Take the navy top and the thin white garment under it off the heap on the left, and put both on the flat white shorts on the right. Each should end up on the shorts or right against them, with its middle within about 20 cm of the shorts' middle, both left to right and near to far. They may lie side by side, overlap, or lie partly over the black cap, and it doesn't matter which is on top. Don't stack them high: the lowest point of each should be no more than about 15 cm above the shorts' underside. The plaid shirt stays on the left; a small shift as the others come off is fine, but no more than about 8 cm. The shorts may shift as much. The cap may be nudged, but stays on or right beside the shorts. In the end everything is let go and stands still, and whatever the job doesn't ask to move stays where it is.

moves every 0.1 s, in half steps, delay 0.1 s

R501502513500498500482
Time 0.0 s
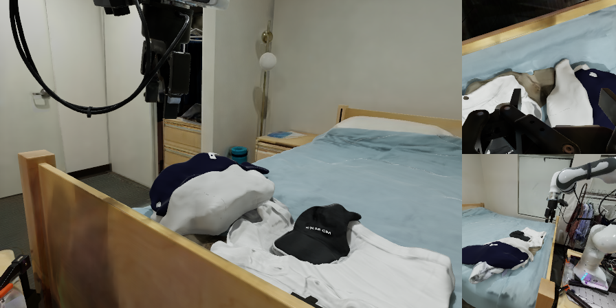C515 R470519380487598512447483583088e378439309

R505504524499498498482
R511510559499494498486
R519514588498490496500
R527518626497488495500
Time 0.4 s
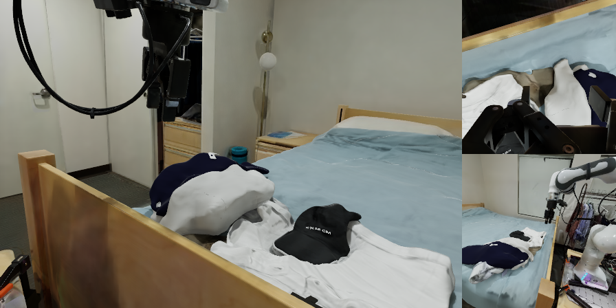C515 R470520383488599511444484581070e380438310

R533524654497486495500
R538526670496484495500
R540530678496484495500
R543530680497484497500
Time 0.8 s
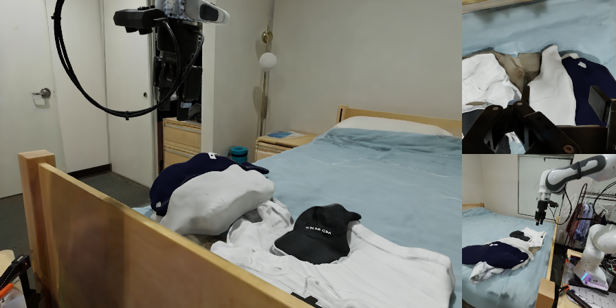C515 R473523403491599509437487576070e390435320

R546530681497484497500
R547528683497484497500
R547528683496484495500
R547528683496484495500
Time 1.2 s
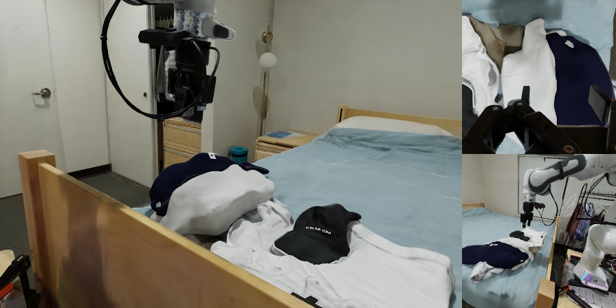C515 R477528427492600506429490570070e403434336

R549528682495484494500
R552530681494484492500
R553530678493484490500
R551542673491482491500
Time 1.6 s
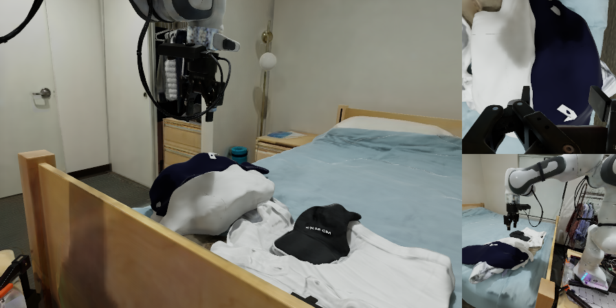C515 R481532453494600505423492563070e416440354

R548552667492482493500
R544568649492484493500
R542578630492486493500
R536578602493490494500
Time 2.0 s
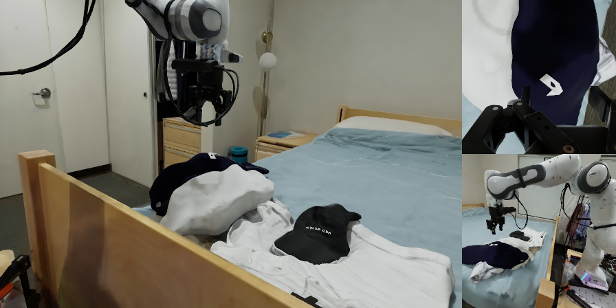C515 R485540476498600503417496555070e426451372

R530572581494494496500
R525550555496496495500
R522534538
R516512521
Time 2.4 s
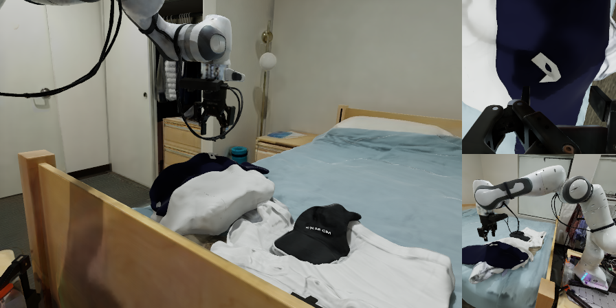C515 R488552487499600501414498552070e431463383

R512500512
R508492503
R506492499
R505494497
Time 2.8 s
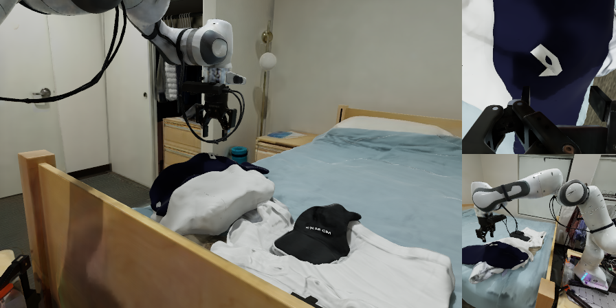C515 R489553489499600502414498552070e432466385

R505496497
R504498498
hold
hold
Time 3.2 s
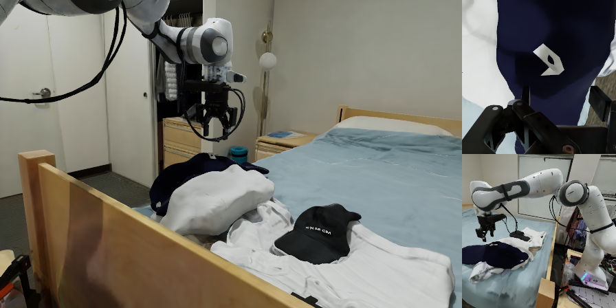C515 R490553489500600500414500551070e432466385

hold
hold
hold
hold
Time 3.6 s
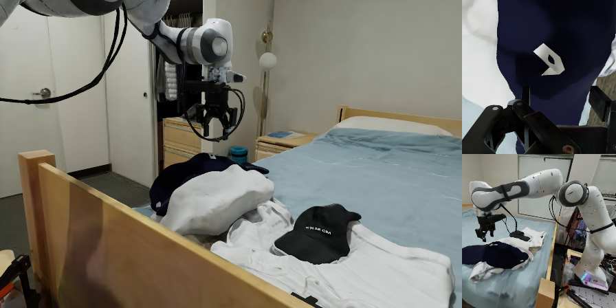C515 R490553489500600500414500552070e432467385

hold
R496512500
R493524499
R489552501500502500500
R487576500
R489586501
R493586499
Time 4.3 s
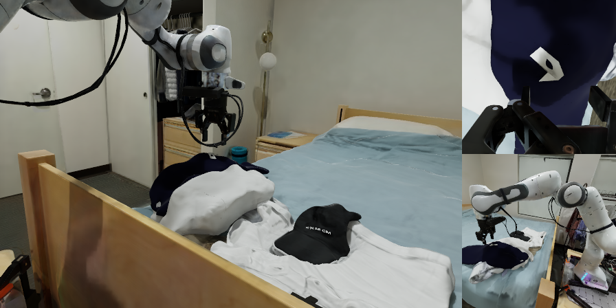C515 R488559489499600499415500552070e433468386

R497576497
R501566497
R501550497
R501540497
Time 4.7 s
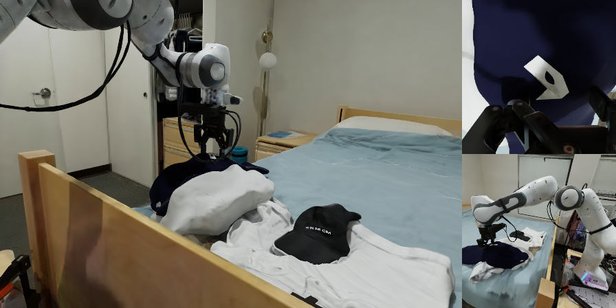C515 R488570490499600498415500552070e434471388

R502524495504500498460
R502514495504500498460
R502506495504500498460
R502502495504500498460
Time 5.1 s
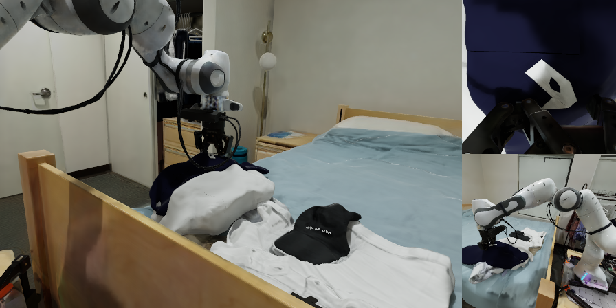C515 R488574490499600498415500552050e434473389

R502502495504500498460
R502502495504500498464
R501502493502500499475
R500500491502500499484
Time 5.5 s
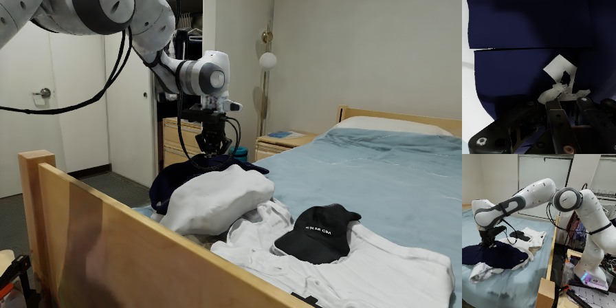C515 R488575490500600499415500552015e434473389

R498496492500500500485
R497492493500500500485
R497492495500500500485
R497494497
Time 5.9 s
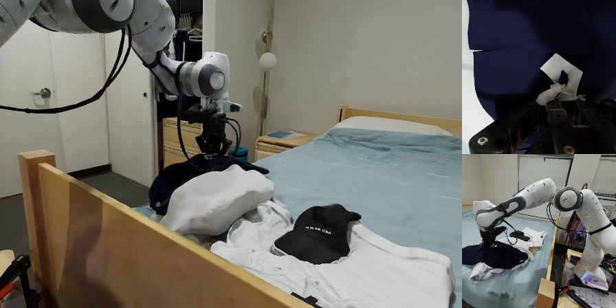C515 R488575489500600500415500552015e434472389

R497498499
hold
hold
hold
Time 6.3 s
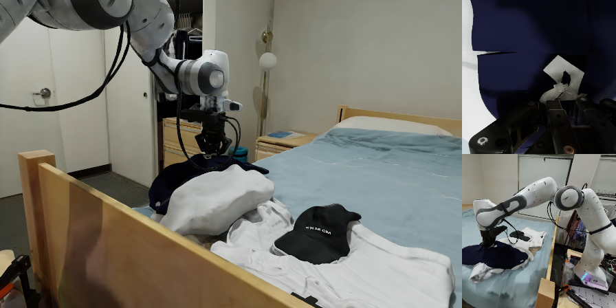C515 R488574489500600500415500552014e434471388

hold
hold
hold
hold
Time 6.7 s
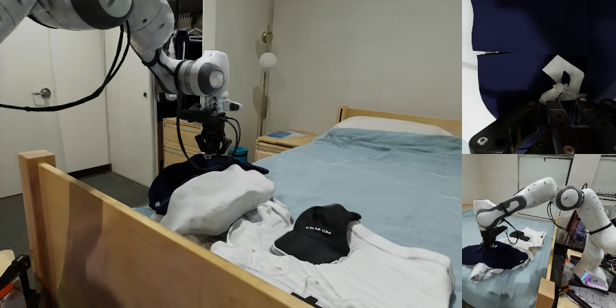C515 R488574489500600500415500552014e434471388

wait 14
R499486503
R501474502
R501438502
R502406499
R501366493
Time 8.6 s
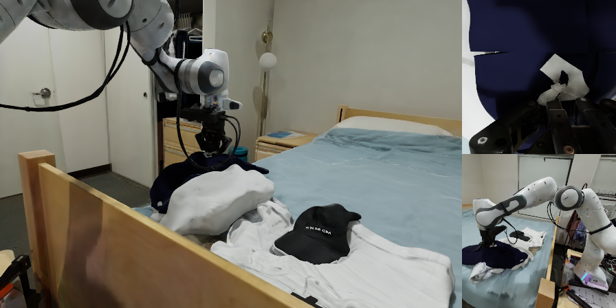C515 R488572490500600501415500552014e433471388

R499338487
R502322479
R504318474
R508322465
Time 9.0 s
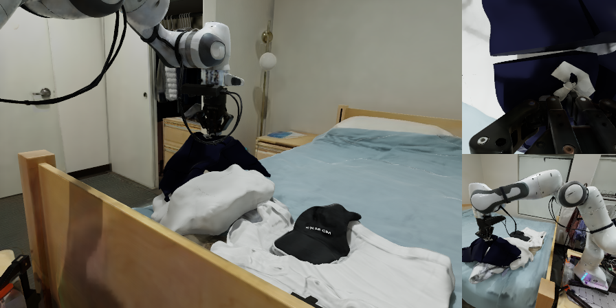C515 R488552491501600501415500553014e432466385

R516328458
R525334449
R531338444
R536348439
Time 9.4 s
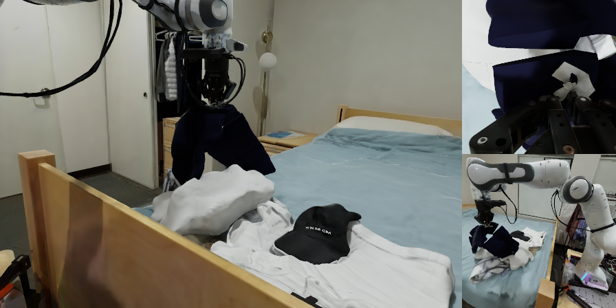C515 R490527487501600501415500553014e430462382

R536358439
R532378446
R528396450
R522424461
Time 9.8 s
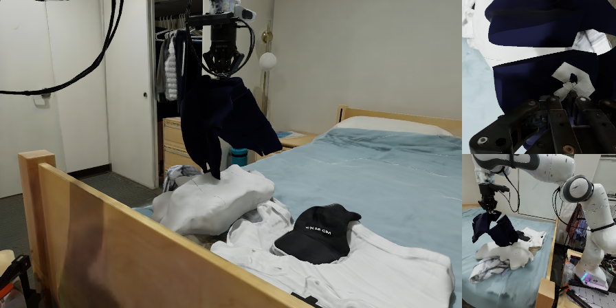C515 R494508480501600501415500553014e432461380

R520446471
R515470480
R514486487
R512494488
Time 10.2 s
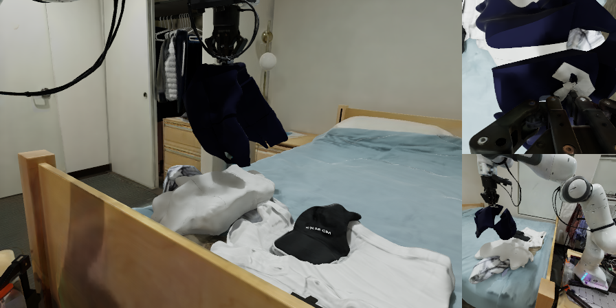C515 R496500477501600501415500553014e433462380

R510494489
R509492487
R509490485
R508490488
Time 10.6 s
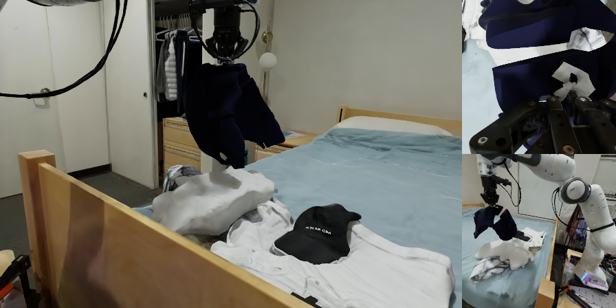C515 R496500477500600500415500552013e433463381

R507494490
R503498497
hold
R498504501
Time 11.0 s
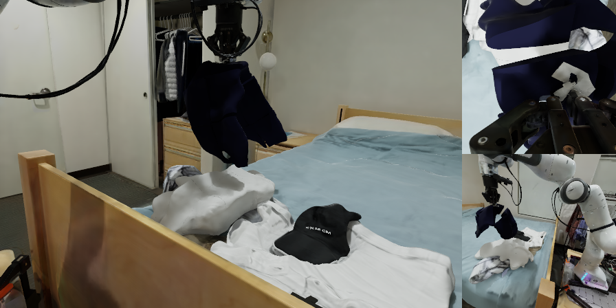C515 R497499476500600500415500552013e434463381

hold
hold
hold
hold
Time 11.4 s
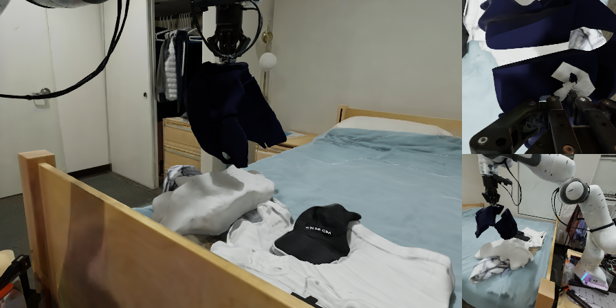C515 R497499476500600500415500552013e434463381

hold
hold
hold
hold
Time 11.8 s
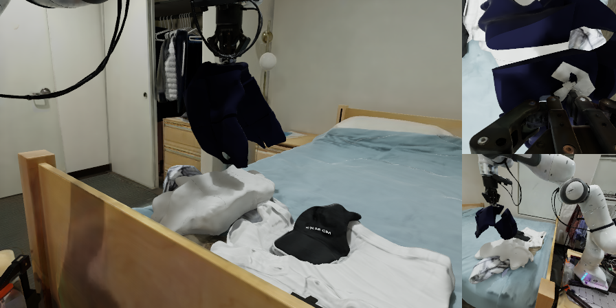C515 R497499476500600500415500552013e434463381

hold
hold
hold
hold
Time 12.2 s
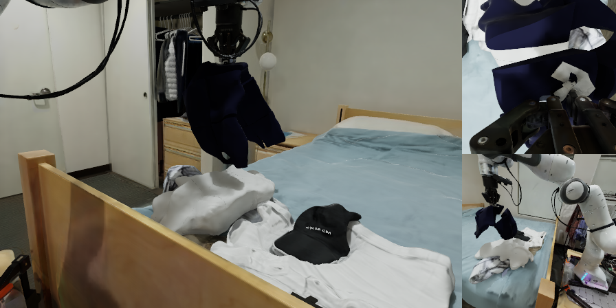C515 R497499476500600500415500552013e434463381

hold
hold
hold
hold
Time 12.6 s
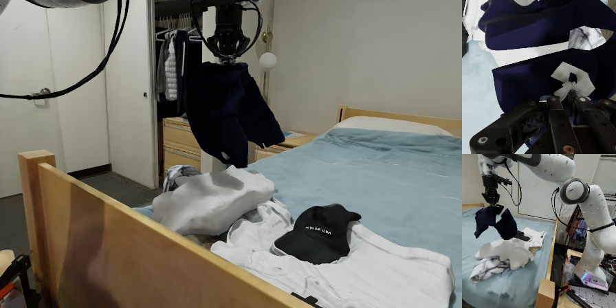C515 R497499476500600500415500552013e434463381

hold
hold
hold
hold
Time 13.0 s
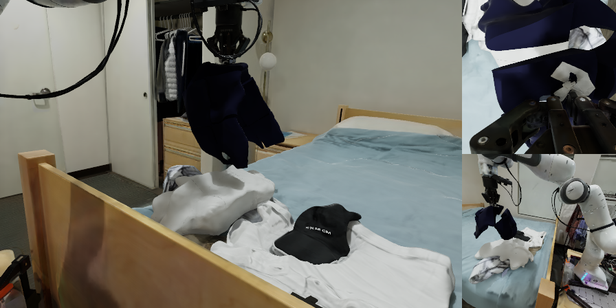C515 R497499476500600500415500552013e434463381

hold
hold
hold
hold
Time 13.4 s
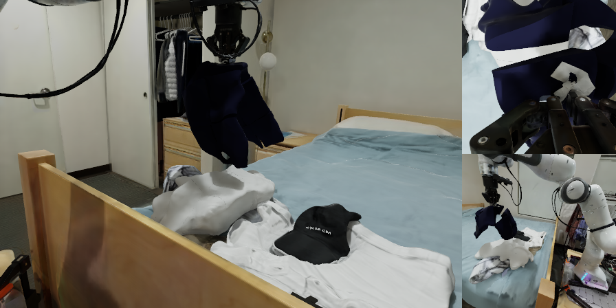C515 R497499476500600500415500552013e434462380

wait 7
R508498490
R517498479500504500490
R538496448500508500490
R553494423500510500490
R572492388500514500490
R580490367499514503490
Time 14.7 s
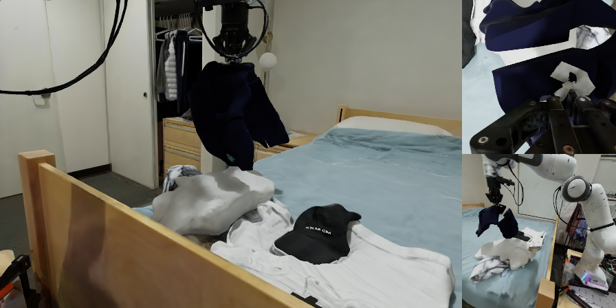C515 R503499470501600500417501556013e434460377

R582490352500516504490
R581490351502516504490
R580492353502514504490
R580494358501514502490
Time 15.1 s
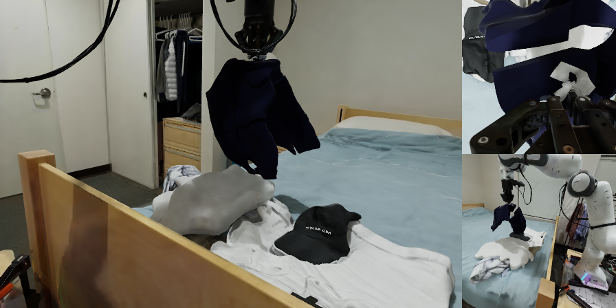C515 R518497448501600499423501564013e435453367

R580494362501514502490
R581494366503514501490
R583494369503514501490
R584492371503514501490
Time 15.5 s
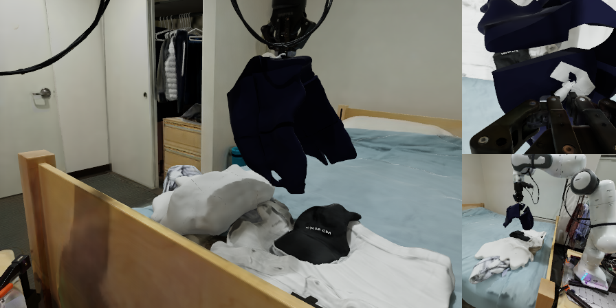C515 R532496426500600498430501571013e437449359

R587492372503514501490
R587492374503514501490
R591500377503514501490
R594510380503514501490
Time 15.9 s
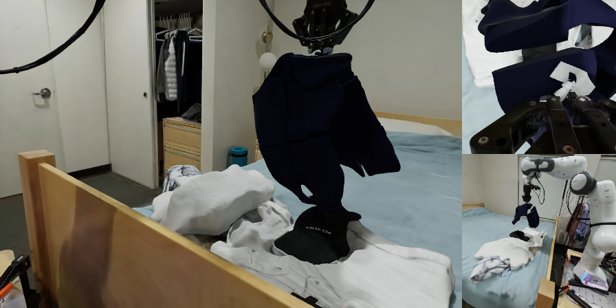C515 R545495403500600499437501578013e440449353

R597538390503512501490
R598564398503512501490
R589602420502512499490
R579628437502514499490
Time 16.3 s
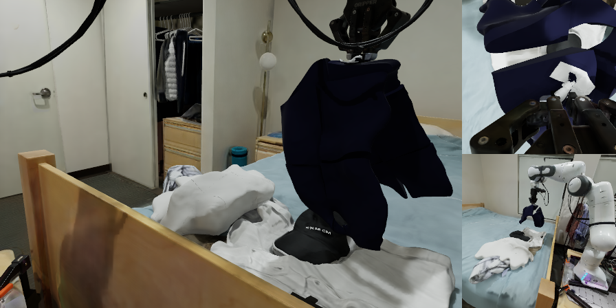C515 R557500383500600500445500584012e445451348

R556654463500508500490
R536666481
R519670498
R508670507
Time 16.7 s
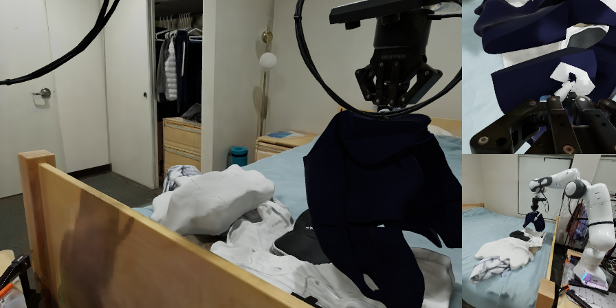C515 R566523374500600499451501587012e449454347

R503658512
R500646515
R501624517502494499490
R504606518502494499490
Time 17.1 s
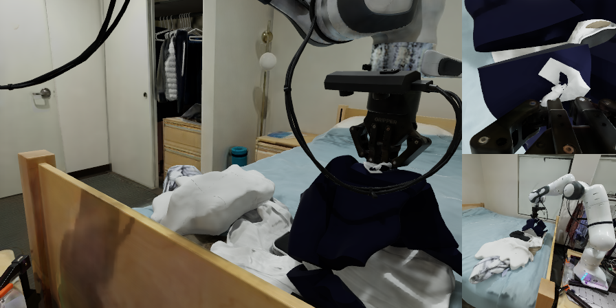C515 R566546373499600499451501587012e451456348

R506590517502494499490
R508584518
R511580519
R511582519
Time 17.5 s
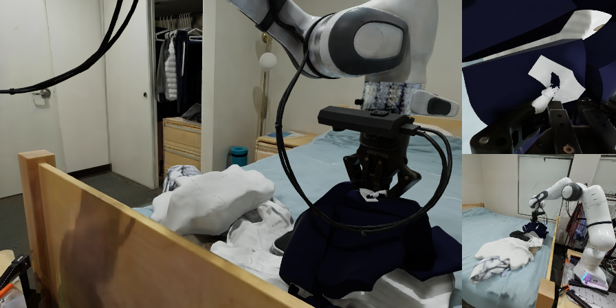C515 R565559373499600499451501587012e453458350

R511574519
R510566517
R509554516
R508544514
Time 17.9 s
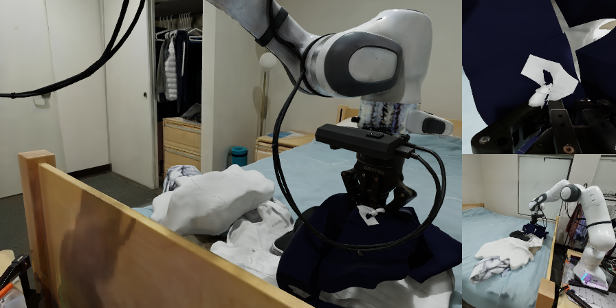C515 R565566373500600499451501587010e454460350

R508538514
R508534514
R508532514
R508532514
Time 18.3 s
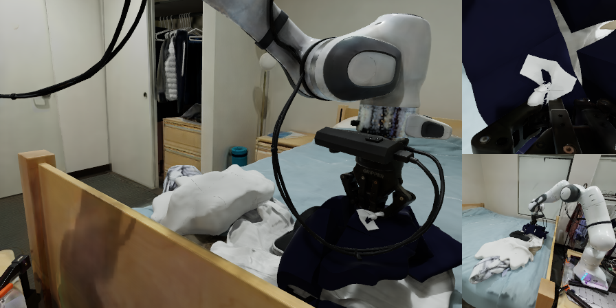C515 R565567374500600500451501587010e455460350

R509530511
R510526508
R510522507
R511522506
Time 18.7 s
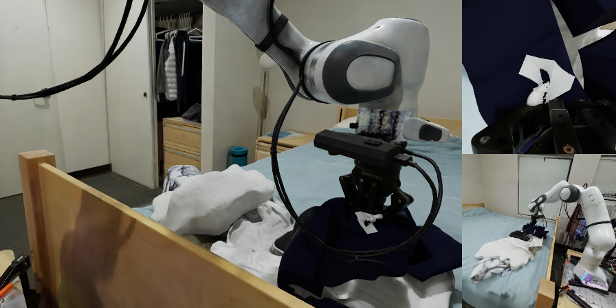C515 R565568374500600500450500587010e455460351

R511522506
R506510504500498500540
R500500500500498500540
R500500500500498500540
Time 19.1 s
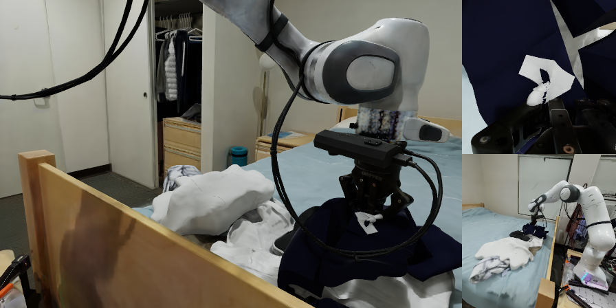C515 R565568374500600500450500587012e455461351

R500500500500498500539
R503496503500498500529
R505494502500498500519
R505494502500498500509
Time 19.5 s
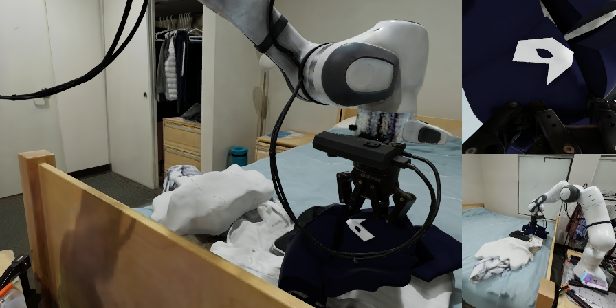C515 R564569374499600500450500587047e455461351

R505494502
R505494502
R505494502
R503494503
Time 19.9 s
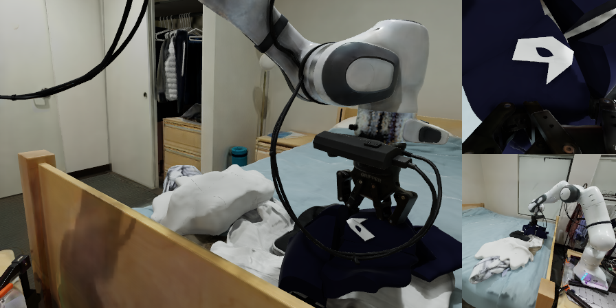C515 R565569374500600500449500586053e455461351

hold
hold
hold
R496502502
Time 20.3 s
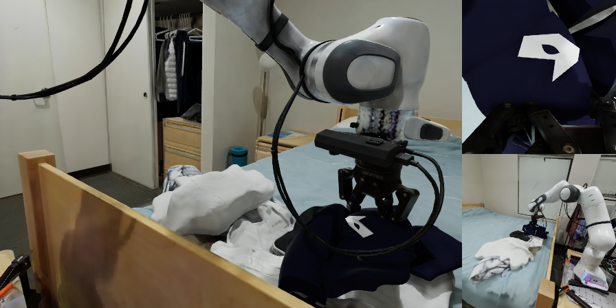C515 R566568374500600500449500586053e455461351

R496502502
R498502501
hold
hold
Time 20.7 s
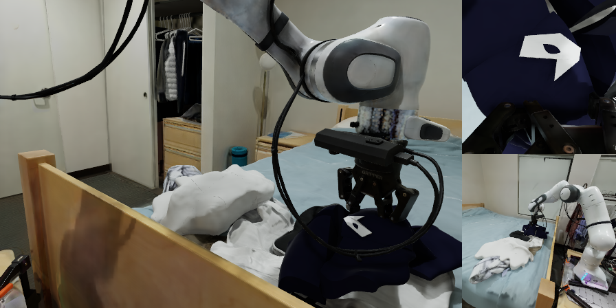C515 R565568374500600500449500586053e455461351

hold
R500504500
R502504499
hold
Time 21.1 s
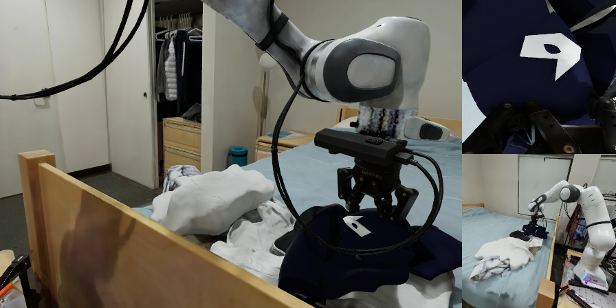C515 R565568374499600500449500586053e455461351

hold
hold
hold
hold
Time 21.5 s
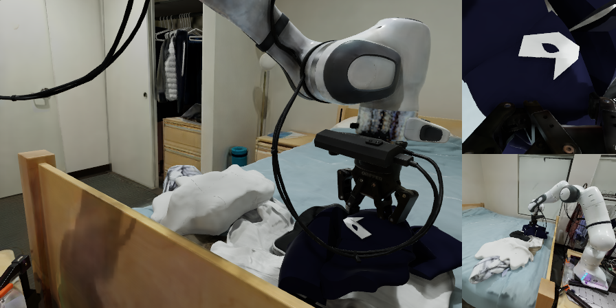C515 R565568374499600500449500586053e455461351

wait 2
R501486502
R501472502
R500438500
R497408499
R493368499
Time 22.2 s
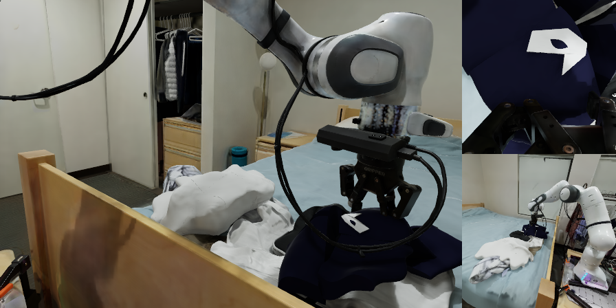C515 R566565375500600500449500586053e455460351

R488338499
R472326511500498500500
R457326522499494498500
R426362549497490499535
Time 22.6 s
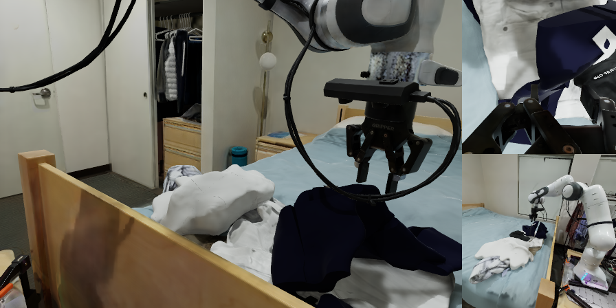C515 R566544377500600502448498586053e451456349

R398400571496488500535
R376448590494486501532
R360484597493486499522
R351504597493488499512
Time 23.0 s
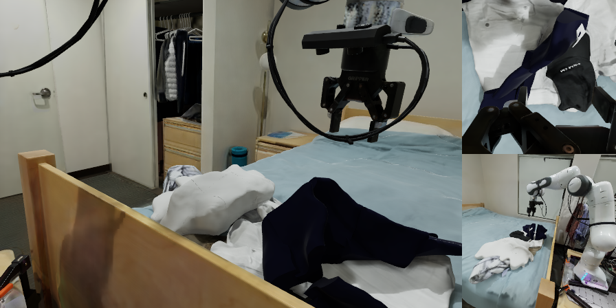C515 R556528390499600503442497581080e442450350

R349510593495488498500
R353508592496488495500
R356506588495488494500
R358504587495488494500
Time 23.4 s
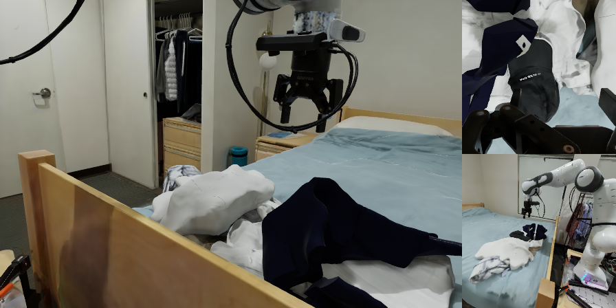C515 R536529408496600502435496576088e433445351

R360504588496488491500
R363504589496488491500
R366504588496488491500
R370514586498488490500
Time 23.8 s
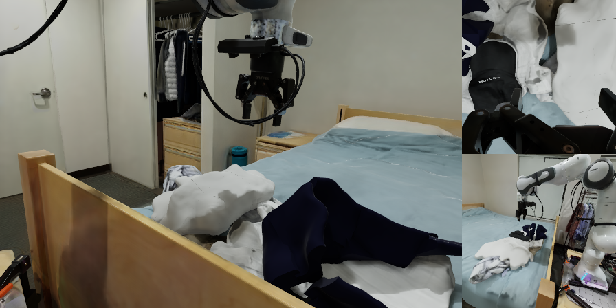C515 R516530426496600501429496571088e426442353

R375524586498488490500
R390546572498488490500
R405564561498490490500
R431570541498494490500
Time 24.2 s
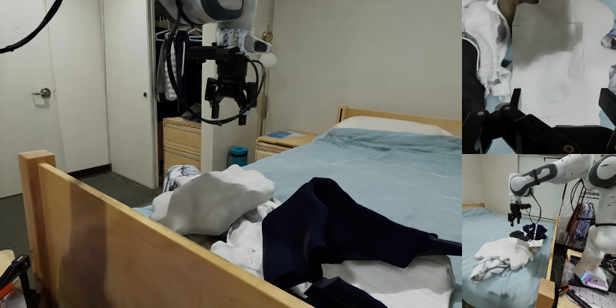C515 R498534442496600501424496565088e421441355

R451572527498498490500
R471560513498500492500
R483546506498502492500
R493528499498502492500
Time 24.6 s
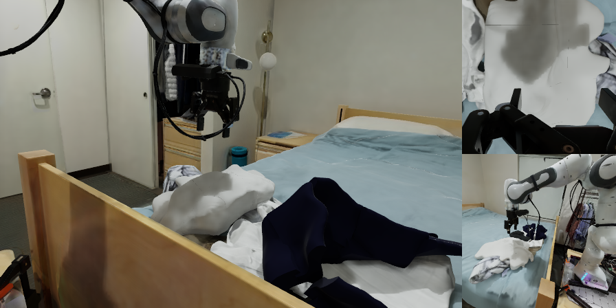C515 R489544448496600501422497562088e421442357

R498514496498502492500
R499504494498502492500
R499502494498502492500
R499500494498502492500
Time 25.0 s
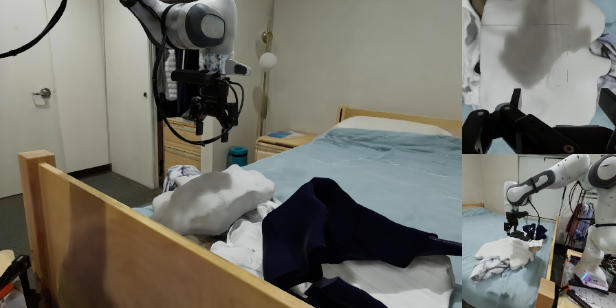C515 R489546449496600501422497563088e421442358

R499500494498502492500
R497502493498502492500
R496500491
R496498491
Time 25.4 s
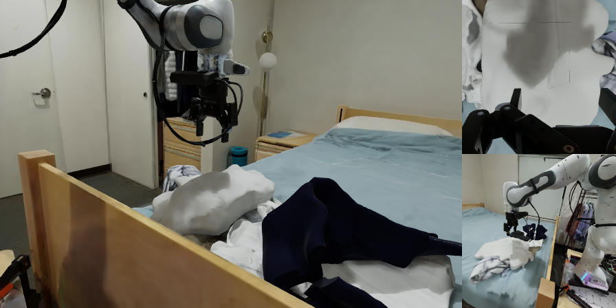C515 R489547449499600500422499563088e421442358

R498494490
R498492492
R500494496
hold
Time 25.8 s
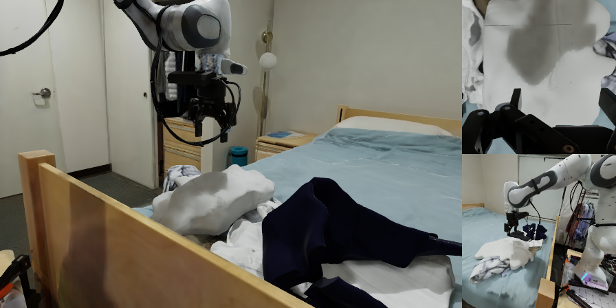C515 R489546448500600500423500563088e420442357

hold
hold
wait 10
R503514501
R503526503
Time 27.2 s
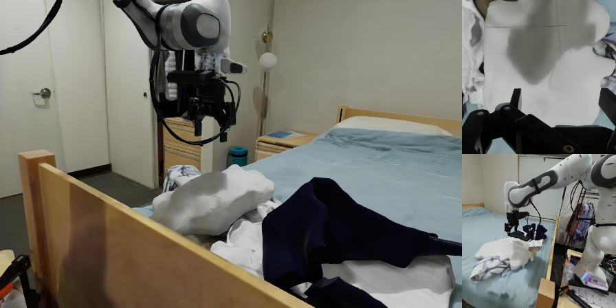C515 R488546448500600500423500563088e420442357

R503560501500498500500
R502590499500496500500
R499612498
R499620498500494500500
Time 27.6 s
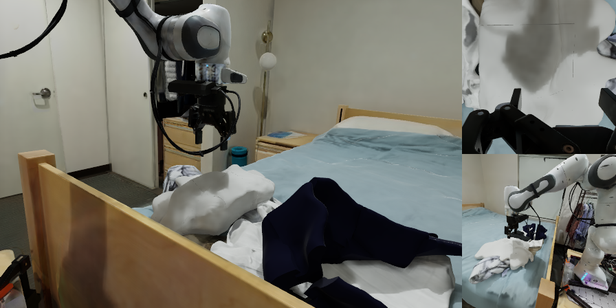C515 R489554448500600500423500563088e422443359

R499606498
R501588497
R501568497
R501558497
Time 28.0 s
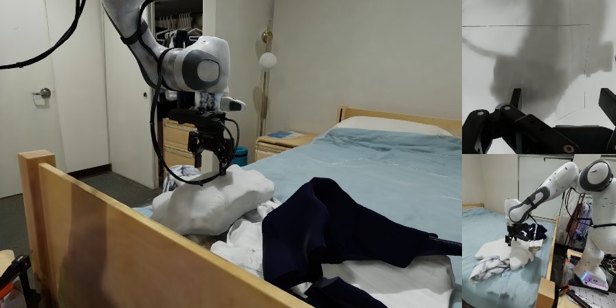C515 R488571448500600500422500563088e426447364

R501544497
R501538497
R500522496500496500460
R500510496500496500460
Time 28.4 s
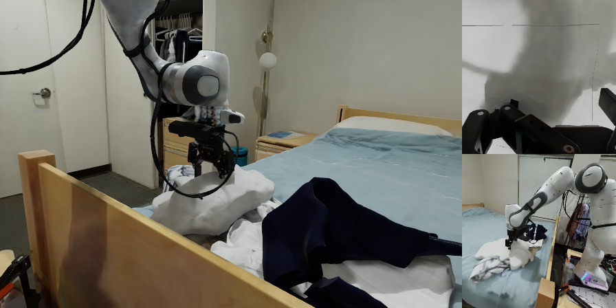C515 R488578449500600500422500562086e429449367

R500502496500496500460
R503498497500496500460
R503498497500496500460
R503498497500498500460
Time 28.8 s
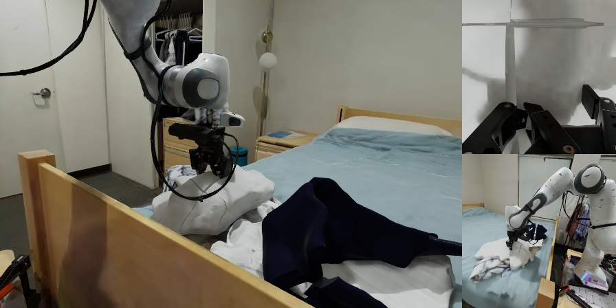C515 R488579449500600500421500562048e429450367

R501498497500498500460
R501498497500500500467
R497498499500500500477
R496498500500500500488
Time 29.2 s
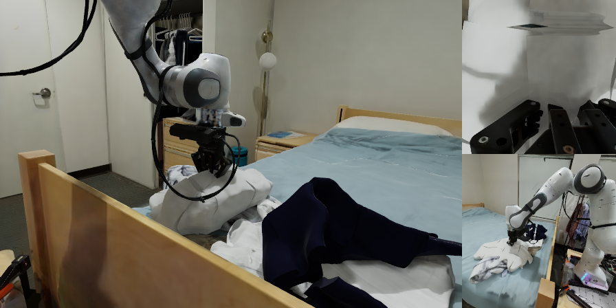C515 R489579448500600500421500561011e429450367

R496498500500500500489
R496498500500500500489
R496498500500500500489
hold
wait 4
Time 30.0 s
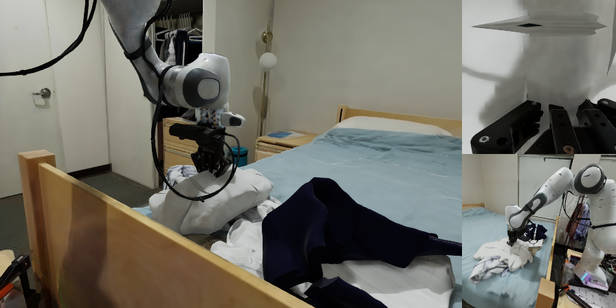C515 R489579448500600500421500561011e429450367

hold
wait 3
R499486498
R502474499
R502438499
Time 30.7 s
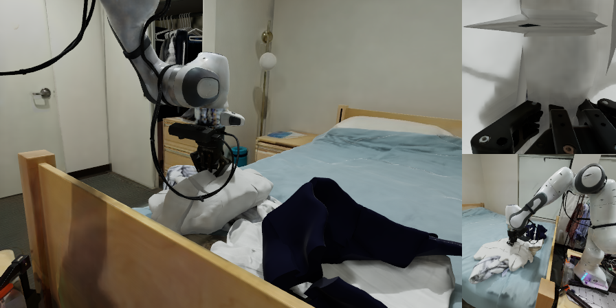C515 R489578448500600500421500561010e428449367

R500406500
R499368498
R499342498
R502328499
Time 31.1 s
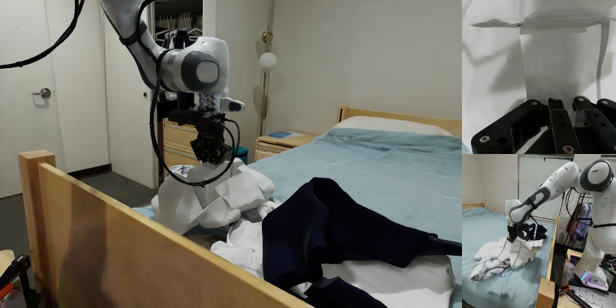C515 R489567448501600500421501561010e425446363

R502324499
R505326497
R509330496
R516332492
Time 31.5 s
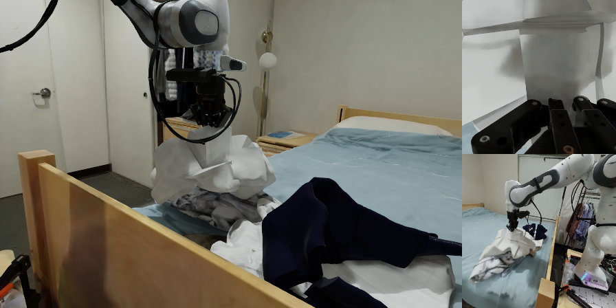C515 R489542447502600500421502561010e418440355

R521334493
R524342491
R526350490
R527372492
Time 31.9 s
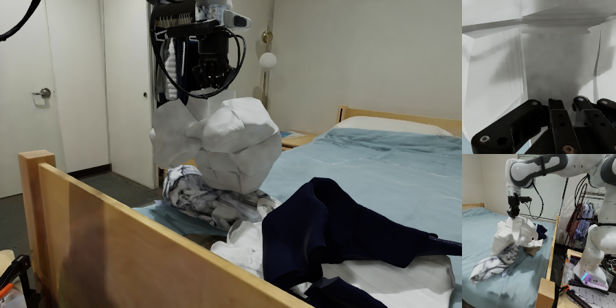C515 R490518444502600500421502562010e415438350

R526390495
R522420501
R518442505
R515466509
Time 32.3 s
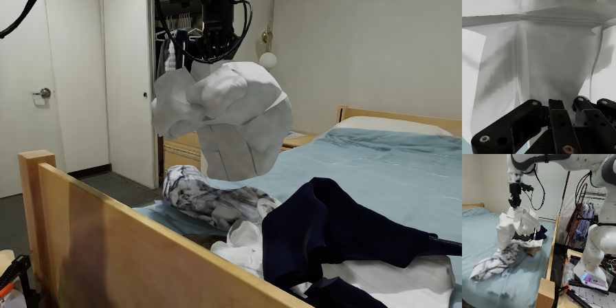C515 R492502441502600500421502562010e414437349

R512482512
R512492512
R512496512
R512496512
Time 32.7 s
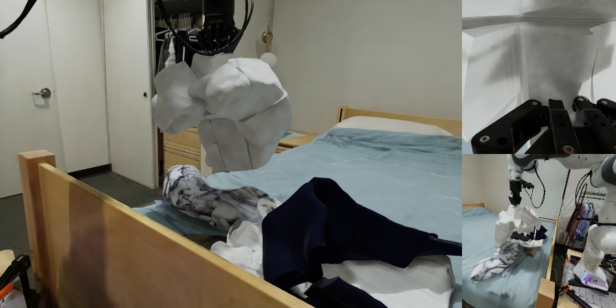C515 R493499441502600500421502562009e414438349

R512496512
R513494514
R513492514
R508492512
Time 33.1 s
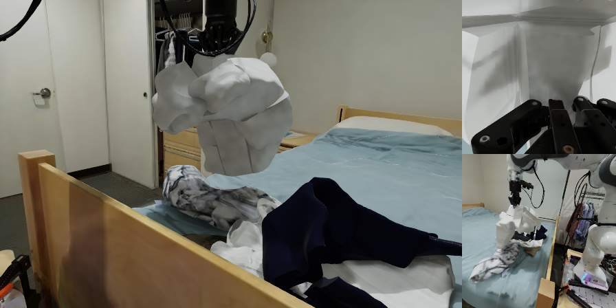C515 R493500441500600500421500561009e416438350

R503492507
R497494503
R496496500
R497498497
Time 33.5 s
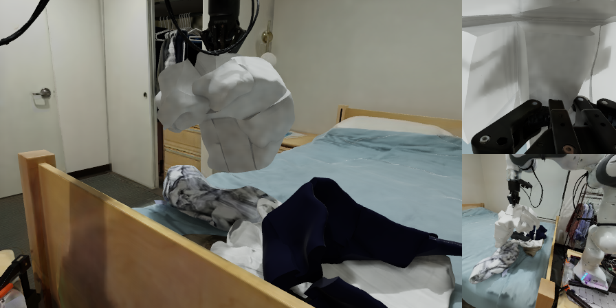C515 R495499443500600500421500561009e417439352

R497500495
R497502495
R497502495
R497502495
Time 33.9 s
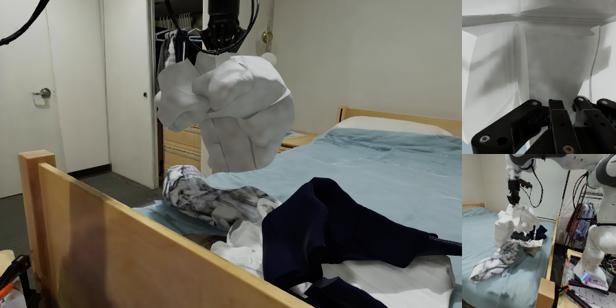C515 R495499443500600500421500561009e417439352

R496502495
R496502495
R496502495
R496502495
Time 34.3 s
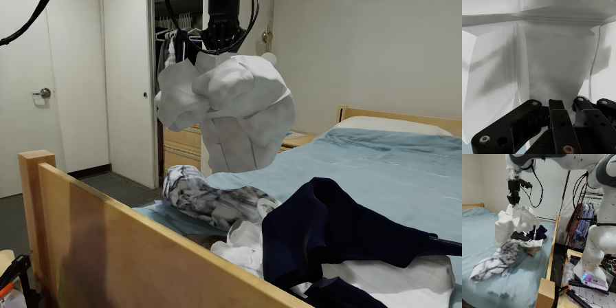C515 R494499443499600500421500561009e417439352

R497500495
R498500496
hold
hold
hold
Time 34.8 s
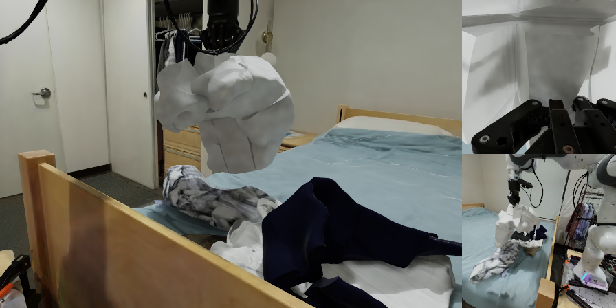C515 R494499442499600500421500561009e417439351

hold
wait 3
R512500492
R521498484
R543494460499504498490
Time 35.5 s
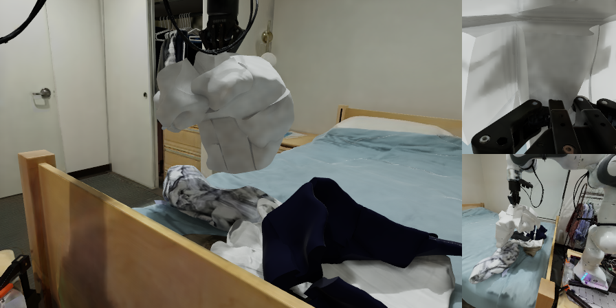C515 R494499442499600500421500561009e417439351

R560490439
R584486411500504500490
R599484391500504500490
R608488380500506500490
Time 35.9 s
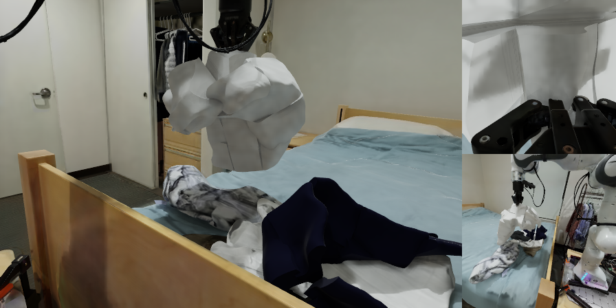C515 R503498433500600500423500564009e418438349

R609496377
R603518384499504503490
R600540392501504502490
R590580413501504502490
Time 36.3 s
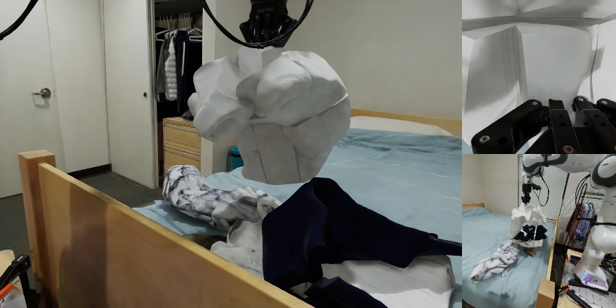C515 R520498413501600500427501568009e421438346

R582612429501504502490
R562644454501504502490
R547662472501504502490
R527670492
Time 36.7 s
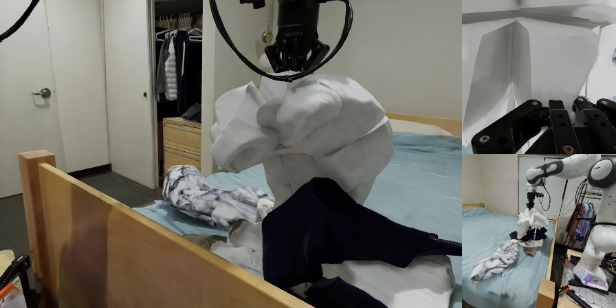C515 R531513400501600499430501572009e424439345

R514670502501502502490
R505658506
R503646507
R503624507
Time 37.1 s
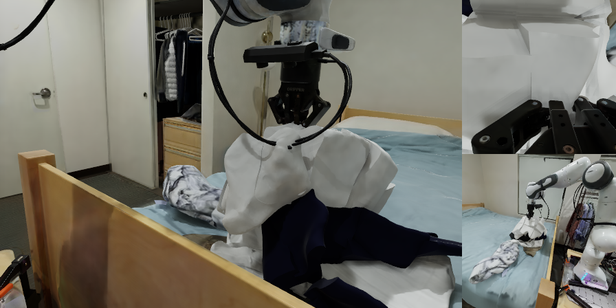C515 R534537398500600499432501573009e428441347

R503606507
R506590508
R507582510
R507578510
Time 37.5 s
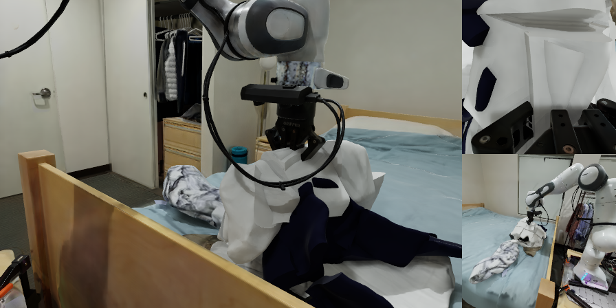C515 R533552398500600499432501573009e432443349

R507580510
R504574509
R503576507
R503568503
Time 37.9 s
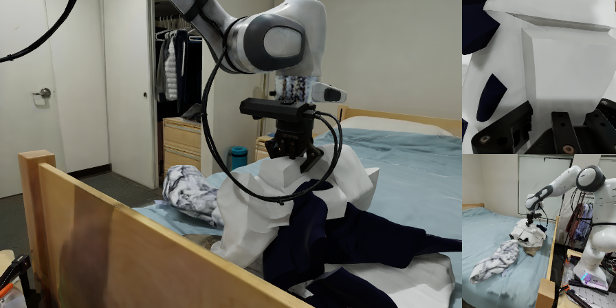C515 R534557399502600500432501574009e433445350

R503564501500496504490
R504560498498496505490
R503558497498496505490
R503556497498496505490
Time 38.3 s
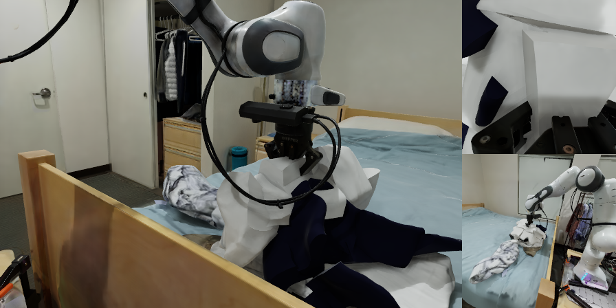C515 R534559399502600501432501574009e434445351

R503556497498496505490
R503556497498496505490
R503554497498496505490
R503554497497496503490
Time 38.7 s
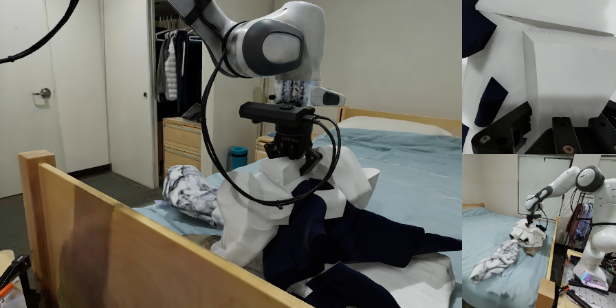C515 R534559400502600501433500574009e434445351

R501526497497496503540
R500498500497496503540
R500500500498496505540
R500500500498496505532
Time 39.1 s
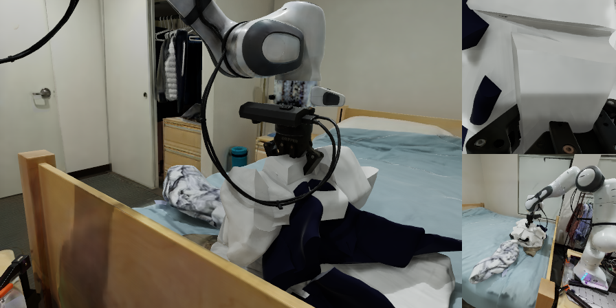C515 R534559400502600501433500574025e434445351

R500502500498496505522
R500504500497496503513
R503494501497496503500
R503482501497496503500
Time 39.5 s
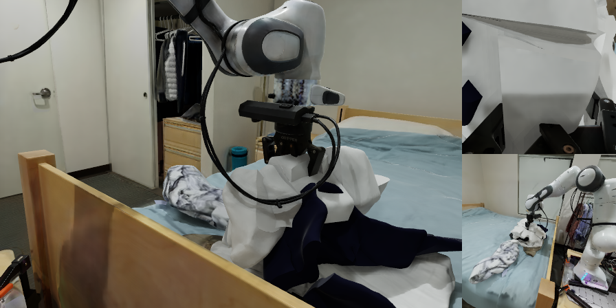C515 R533558399501600501432500574052e433445351

R505450502
R505422502
R505382502
R504352500
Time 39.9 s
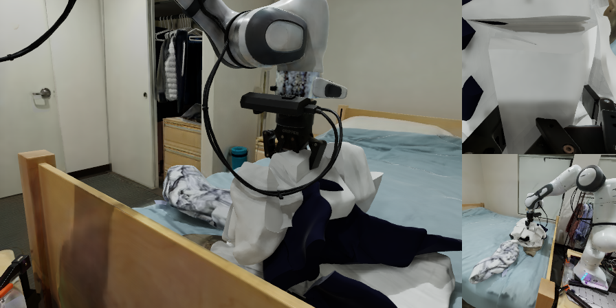C515 R533553400499600501432499573053e432444350

R497334493499498498535
R487330486497498499535
R475348474497498499531
R466368465495498498521
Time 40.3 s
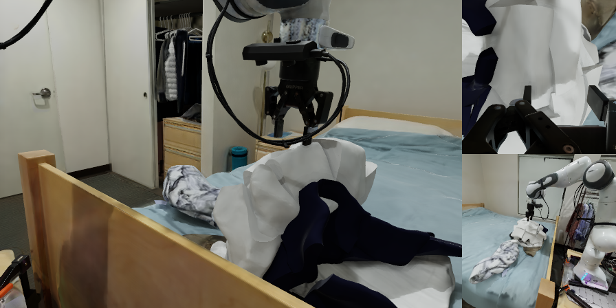C515 R532530399499600502432498573071e427440346

R465400461495498498512
R465422461493498499500
R472448469493498499500
R479466474495498498500
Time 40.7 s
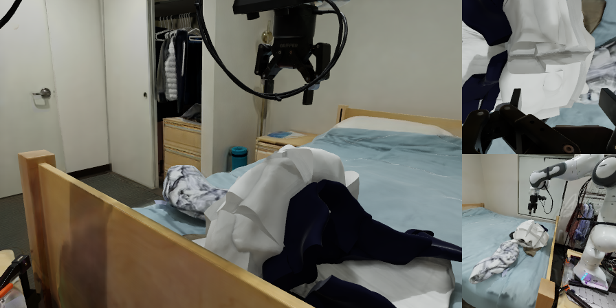C515 R527514395499600503432498573088e420437341

R490484483495498498500
R494494487495498498500
R497502488493498499500
R497502488493498499500
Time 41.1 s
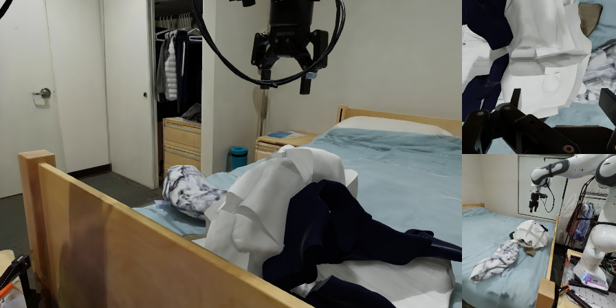C515 R525510394499600503432498573088e418437340

R498502490495498498500
R498502490
R497502493
R497500495
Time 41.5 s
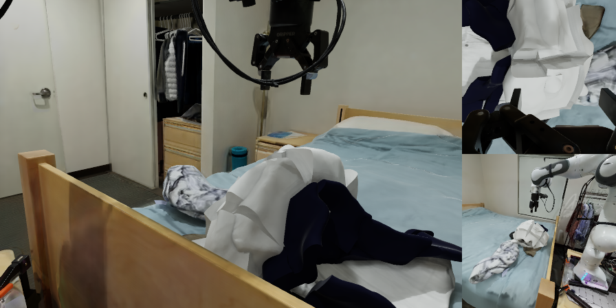C515 R525511393500600501431499573088e418437340

R497500499
hold
hold
hold
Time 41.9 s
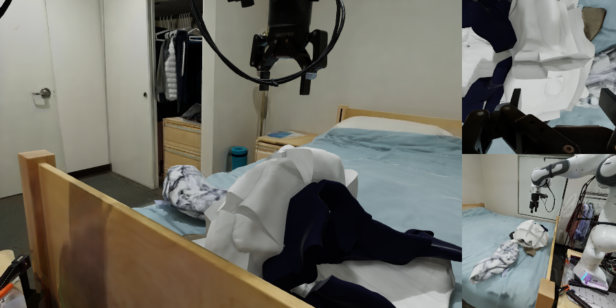C515 R525511392500600500431500572088e417436340

hold
hold
hold
hold
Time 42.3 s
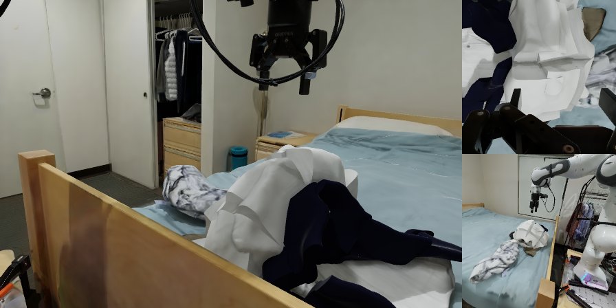C515 R525511392500600500431500572088e417436339

hold
hold
hold
hold
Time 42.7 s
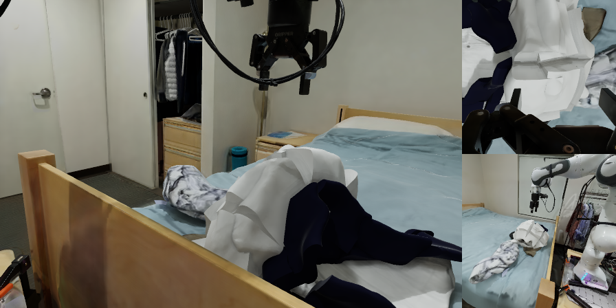C515 R525511392500600500431500572088e417436339

hold
hold
hold
hold
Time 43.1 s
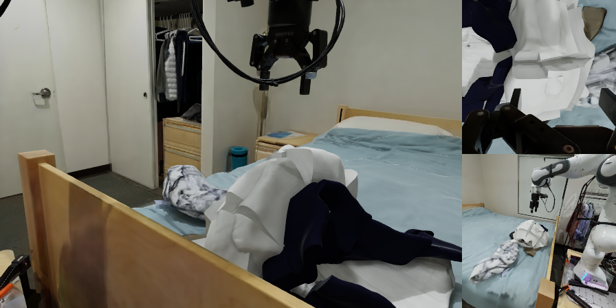C515 R525511392500600500431500572088e417436339

done
